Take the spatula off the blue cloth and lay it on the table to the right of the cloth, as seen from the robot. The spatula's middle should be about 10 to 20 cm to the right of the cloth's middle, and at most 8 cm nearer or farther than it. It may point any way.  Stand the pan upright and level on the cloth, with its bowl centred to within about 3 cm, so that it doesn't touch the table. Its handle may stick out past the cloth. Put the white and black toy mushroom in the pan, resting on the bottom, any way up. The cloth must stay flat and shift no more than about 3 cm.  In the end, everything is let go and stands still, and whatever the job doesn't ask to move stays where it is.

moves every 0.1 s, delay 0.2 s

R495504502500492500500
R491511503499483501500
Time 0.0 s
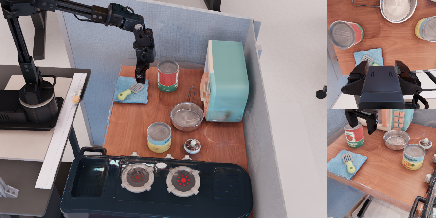C548 R490668434506600502517497599056

R488513505498480502500
R489512506499481501500
R489513506499480501494
R489512505499480501494
R488512506499480501494
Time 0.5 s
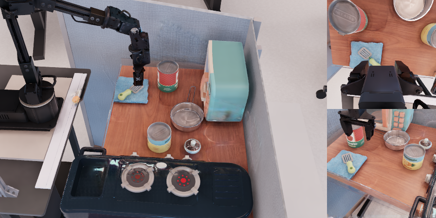C548 R484673435503600501487499599054

R488512506499481500500
R488513506499480501500
R488512506499480501500
R489512505499481501500
R490510504499484500500
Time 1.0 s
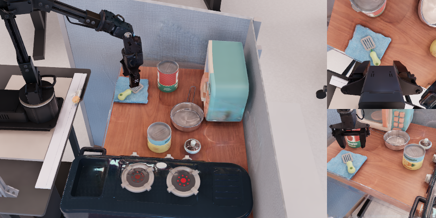C548 R478678438501600501454500589049

R492508503499487500500
R496505502499492500500
R497505502499493500495
R496506502499491500495
R494508502499490501500
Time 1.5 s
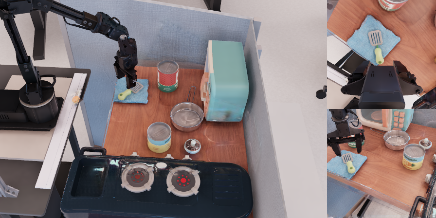C548 R475681439501600501439500580047

R494507502499489501500
R495506502499491500500
R498505501500495500500
R499503500
R500502499
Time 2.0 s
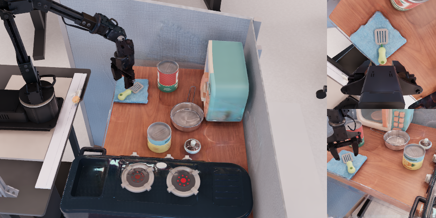C548 R473683440500600500430500571045

R500503499
R500503499
R500502499
R499502499
hold
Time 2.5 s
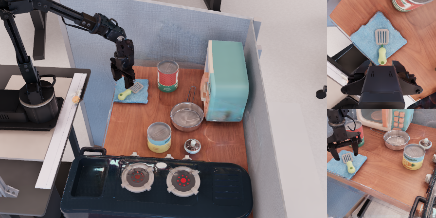C548 R473683441500600500429500571045

hold
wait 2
R501511499499501500500
R500522498500502500500
R499529498
R498532498
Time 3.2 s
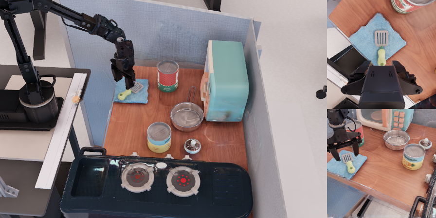C548 R474686441503600501429501570045

R498525499
R497518499
R499509500499501501460
R499504500499501501460
R499502500500500501470
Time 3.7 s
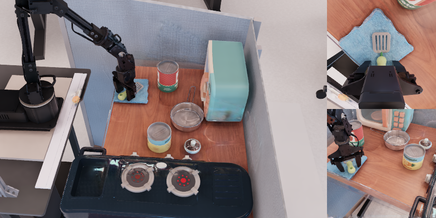C548 R473697440502600500429501570031

R500501500500501500480
R500501500500501500480
R499501500500500501480
R502491500
R504481501
R503471501
R505464501
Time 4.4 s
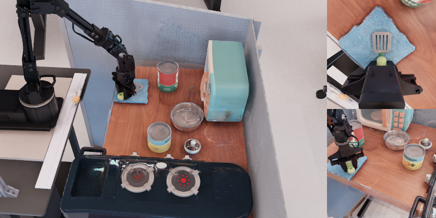C548 R472696440497600499429499570021

R505475501
R504488501
R501496501
R501496501
R501496500
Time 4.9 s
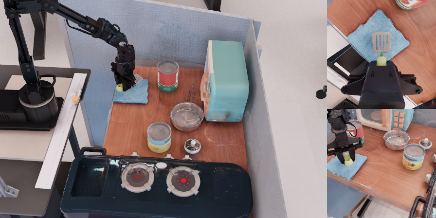C548 R473688440498600500429499570021

R501496500
R502497501
R501498500
hold
hold
hold
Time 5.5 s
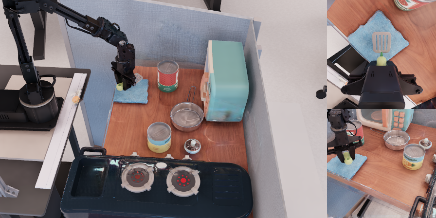C548 R473687441499600500429499570021

hold
R501503487
R501505475
R501507465
R502508463
R501509465
R500510465
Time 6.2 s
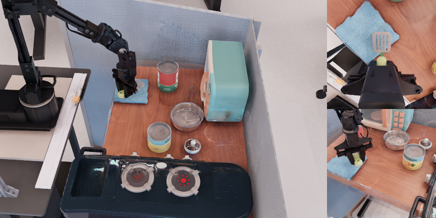C548 R475687430500600500428500570021

R500511466
R500512468
R498510479
R499511485
R500513488
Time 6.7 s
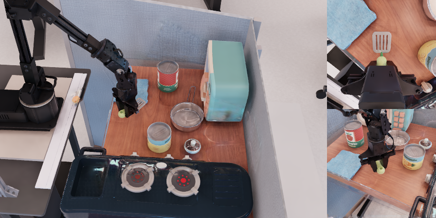C548 R476691415501600500429501571021

R499514489
R499512490
R499510492
R499509495
R499509497
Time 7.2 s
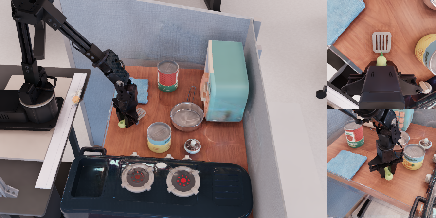C548 R476695410501600499429501570021

R499510499
R499511500
R499510500
R498506500500500500518
R498504500500500500518
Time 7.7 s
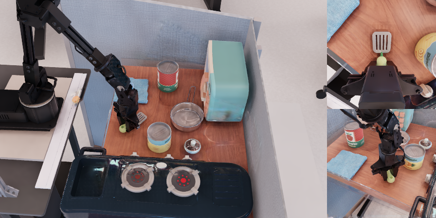C548 R477698409501600499429501571021

R498504500500500501515
R498503500
R498503500
R499502500
R498502500
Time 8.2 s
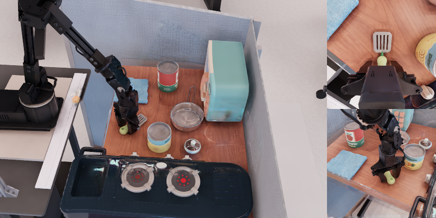C548 R477698409501600499429502571038

hold
hold
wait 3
R503487499
R505474499
R518468507
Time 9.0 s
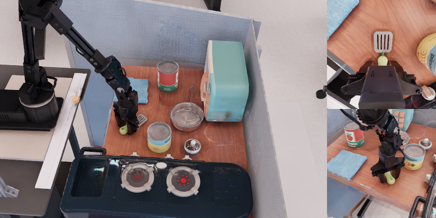C548 R476699409499600500429500571038

R534464512500501497500
R538475516
R536487519
R533493518
R532497518
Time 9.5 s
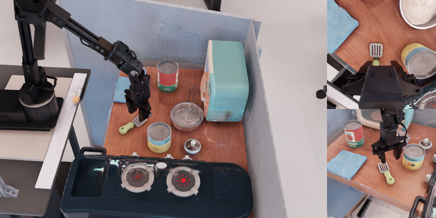C548 R489686414502600500430501571038

R532497517
R528498516
R520499512
R516498510
R514498509
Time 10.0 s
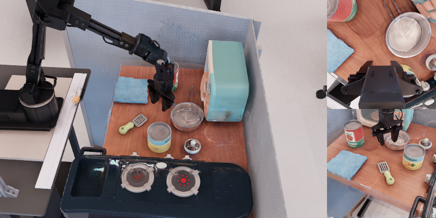C548 R502685420501600500429501571038

R512498508
R509499508
R508499507
R508498506
R507498505
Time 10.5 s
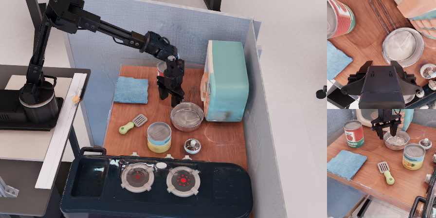C548 R508685423501600500430501571038

R507498505
R506498505
R503498505
R501498503
R501498502
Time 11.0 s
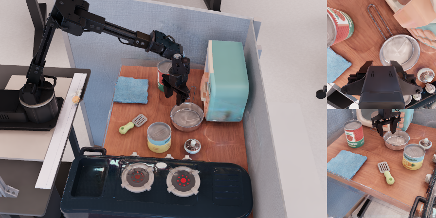C548 R511684425501600500429501571038

R500498502
R500498502
R500498502
R500498502
R500499502
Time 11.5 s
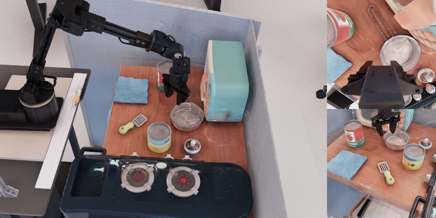C548 R511684425501600500430500571038

hold
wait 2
R500511500
R500522500
R500530500
R499532500
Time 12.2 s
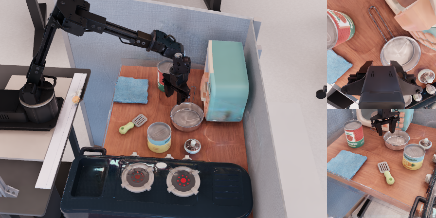C548 R512686425502600500430501571038

R498526500
R498519500
R499510500500500500463
R499504500500499500463
R499503500500499500476
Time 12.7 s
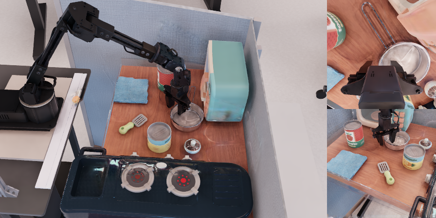C548 R512696425501600500430501571024

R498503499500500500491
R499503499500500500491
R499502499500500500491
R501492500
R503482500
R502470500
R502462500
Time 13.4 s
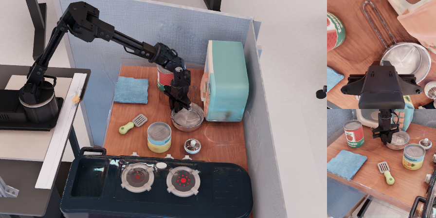C548 R512696425500600500429500571010

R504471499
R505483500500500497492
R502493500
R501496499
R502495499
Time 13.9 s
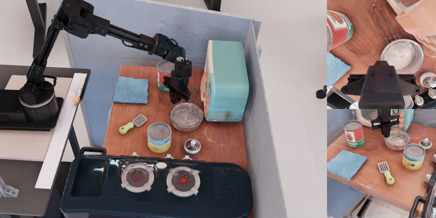C548 R511688426498600500429499571000

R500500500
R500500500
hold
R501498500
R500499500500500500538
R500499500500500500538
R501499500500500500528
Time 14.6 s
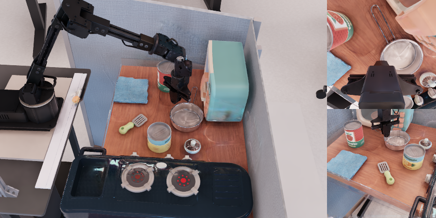C548 R512687426498600500429499571010

R501499500500500500508
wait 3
R498509499
R496518498500500499500
R496524498
R495525499
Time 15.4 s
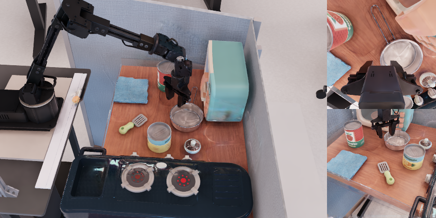C548 R512688426501600500429501571037

R497521500
R498518499
R499511500500500501463
R499506500500500501463
R499504499500500500477
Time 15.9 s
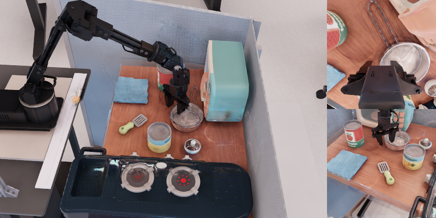C548 R512696425501600500429501571024

R499504500500500500492
R499504500500500500492
R499504500500499501492
R498497500
R496490500
R495485501
R491482502
R494474502
R497467501
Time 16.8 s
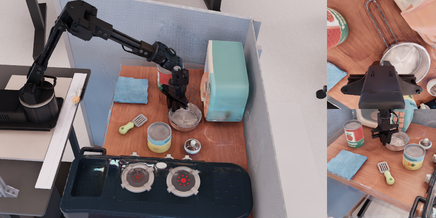C548 R509694425499600500430499571010

R499476501
R501488502
R501494502
R500495501
R500495501
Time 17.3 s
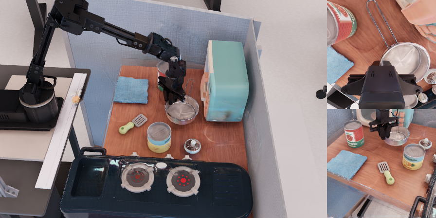C548 R508687425499600500430499571009

R501495501
R501496501
R500497500
hold
hold
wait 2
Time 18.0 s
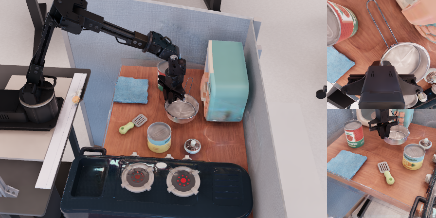C548 R508686426499600500429499571009

R495488505500503500492
R491476509500505500492
R484477517500506499492
R477486523500506499492
R473493527500504500492
R485495517
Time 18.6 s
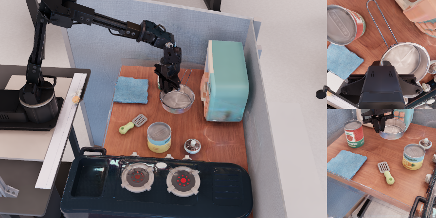C548 R502679431499600500436499577009

R485496517500503498492
R479498521500506498492
R474497525500505499492
R485497519
R485499518500502499492
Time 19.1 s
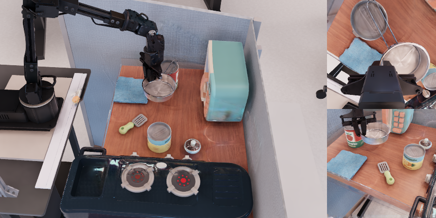C548 R490677442498600500442499582009

R479500521500506499492
R475499523500506499492
R484498518
R487509515500501498492
R484519518500505499492
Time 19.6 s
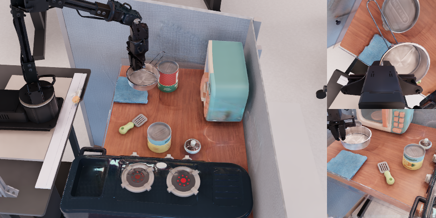C548 R481676452498600500447499585009

R480522517499505500492
R488514512
R495517504499501500492
R500521502500503500492
R498522500499503501492
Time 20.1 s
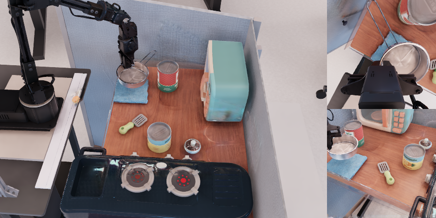C548 R475682458501600501454499589009

R499519499499503501492
R499516500
R499514500500502500492
R499512500
R499511500
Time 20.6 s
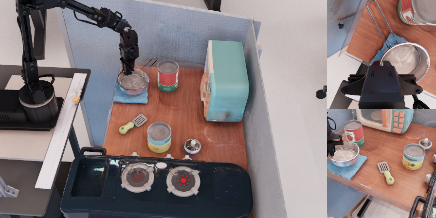C548 R475690458501600501457500590009

R499511500
R499511500
R499510500
R500506500499500501521
R500505499499500501521
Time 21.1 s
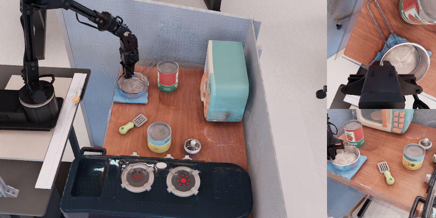C548 R475692458501600501458500591009

R499505499500500501515
R499504500
R500503500
R500503500
R500501500
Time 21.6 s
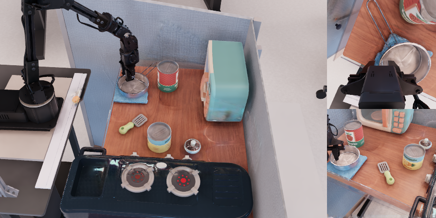C548 R475694458500600500458500591028

hold
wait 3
R502487501
R503473502
R511469488499497500500
R523465475501493497500
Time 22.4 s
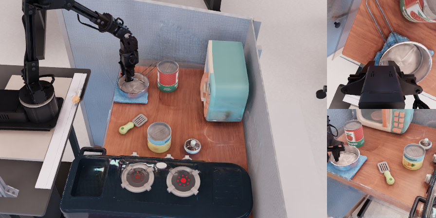C548 R473692457496600498458500591028

R524478468501494498500
R524488466500497499500
R521494468500497500500
R522496468500497500500
R521498466500497501500
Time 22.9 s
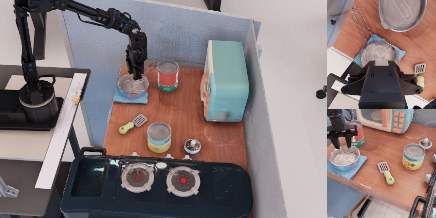C548 R484682446501600500447500585028

R520499467500497501500
R520499467499497501506
R521498468499496501506
R520498468500496501500
R520499468500496501500
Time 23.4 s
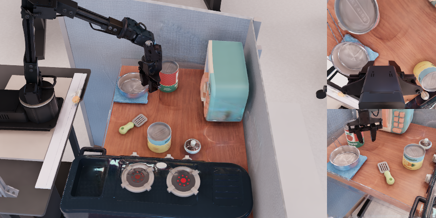C548 R495681431501600500440501580033

R520499467500497501500
R520499468500497500500
R520499468500496500500
R520499467500496501500
R519500467500496501500
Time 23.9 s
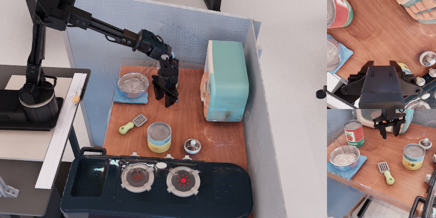C548 R506680416502600500433501574033

R519500467500496501500
R518499469500496501500
R516500473500497501500
R512500480500498501500
R509500484501498501505
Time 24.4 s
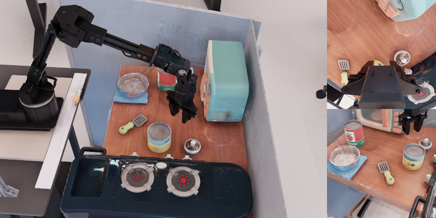C548 R516680402502600500427501568033

R508500486501498501505
R506500487
R505500489500499501500
R504499491
R503499492500498501500
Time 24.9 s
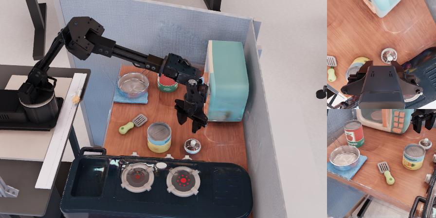C548 R520680395501600500425501566038

R503499493
R503499493
R503499492500499500500
R501500495
R499500498
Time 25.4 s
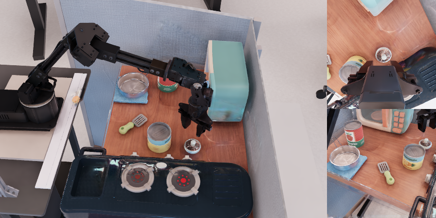C548 R523680392502600500424501564038

hold
hold
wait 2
R499510500
R500521502
R500529502
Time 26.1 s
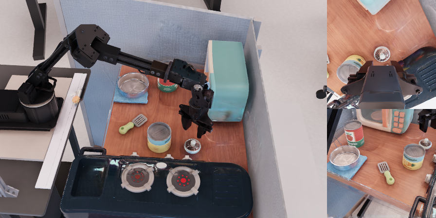C548 R522680392501600500423501564038

R499534501
R499527501
R499518501
R500509501500500500462
R500503501500500500462
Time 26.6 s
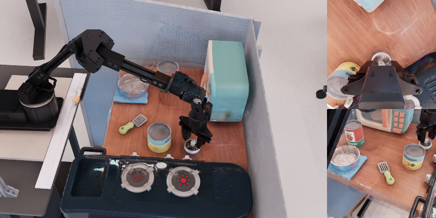C548 R523692392501600499423502564038

R500502501500500500477
R500501501500500500489
R500501501500500500489
R501501501500500500489
R502491501
R503480500
R501469499
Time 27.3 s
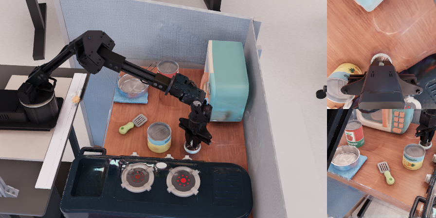C548 R523692392501600499423501564013

R502462499
R501474499
R502486500
R501494500
R500495500
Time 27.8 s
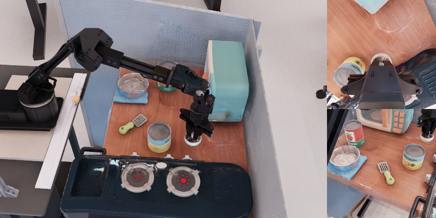C548 R523684392499600500423499564013

R500495500
R500496500
R501496500
R501497500
hold
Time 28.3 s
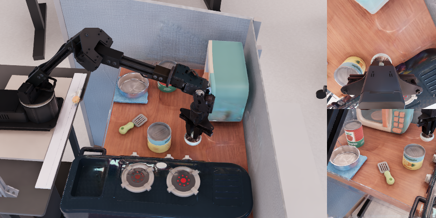C548 R523683392499600500423499564013

hold
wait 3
R494499513
R488498525
R485495531
R486496537
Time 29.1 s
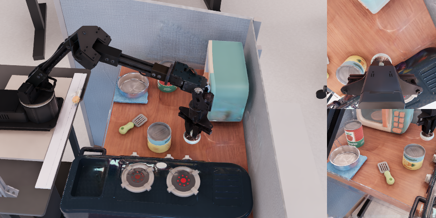C548 R520681394499600500424499565013

R486497536
R485497533
R484497534
R484497534
R483497534
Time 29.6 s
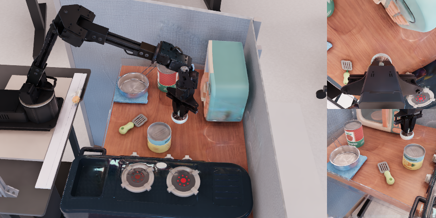C548 R512680411499600500424499565013

R481497533
R479498531
R477497530
R475497529
R475497527
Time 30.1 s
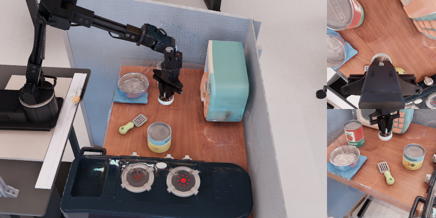C548 R503678426499600500424499565013

R474497527
R473498526
R473498525
R474504525
R474509524
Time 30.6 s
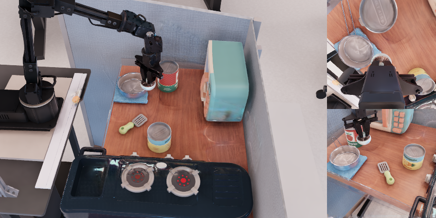C548 R489676438499600500424499565013

R475512522
R485508513
R493512507
R497517503
R496518502
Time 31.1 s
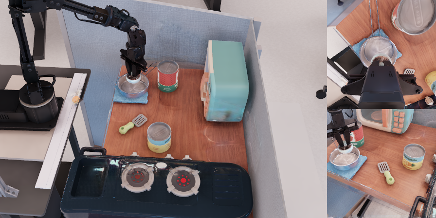C548 R481680447500600500423500564013

R496516501
R496515501
R497512501
R497512501
R497512500
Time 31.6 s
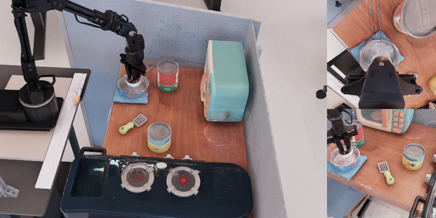C548 R480685448502600501423501564013

R498512500
R498512500
R498509500500500501521
R497506499500500501521
R498505500499500501515
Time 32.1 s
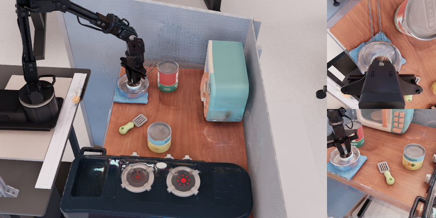C548 R480688448502600501423501564016

R498504499
R499504500
R499504500
R499503500
R499502500
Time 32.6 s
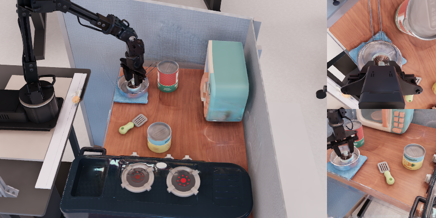C548 R480689448501600500423500564031

hold
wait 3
R502488501
R503476502
R505462500500500500517
R508451500501500498517
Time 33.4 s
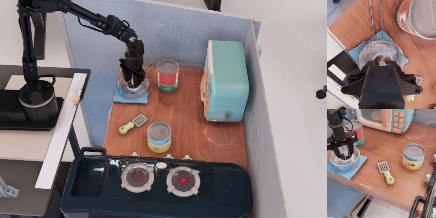C548 R478688447496600499424498564031

R509454499501500497517
R509462498501500497509
R506479498501500498505
R503490499
R501495499
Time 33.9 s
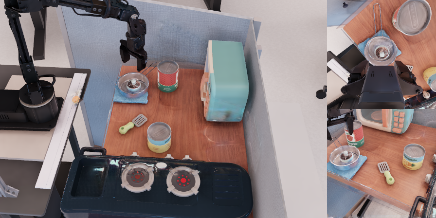C548 R481671448499600500424499564055

R501496499
R500496499
R500496498
R501496499
R501497499
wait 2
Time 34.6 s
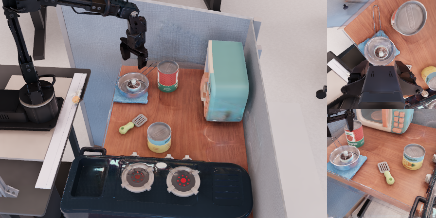C548 R481670448499600500424499565055

hold
hold
hold
hold
hold
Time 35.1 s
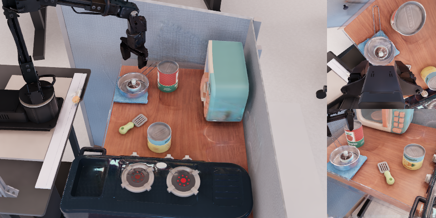C548 R481670448499600500424499565055

hold
hold
hold
hold
hold
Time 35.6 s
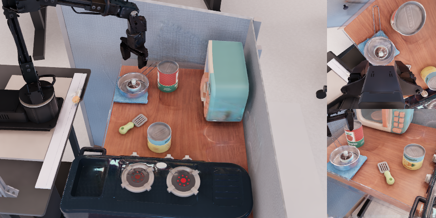C548 R481670448499600500424499565055

hold
hold
hold
hold
hold
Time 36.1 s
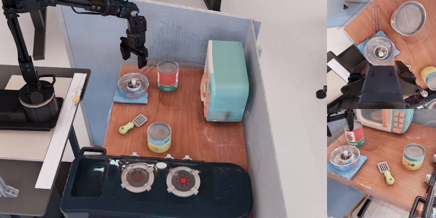C548 R481670448499600500424499565055

done
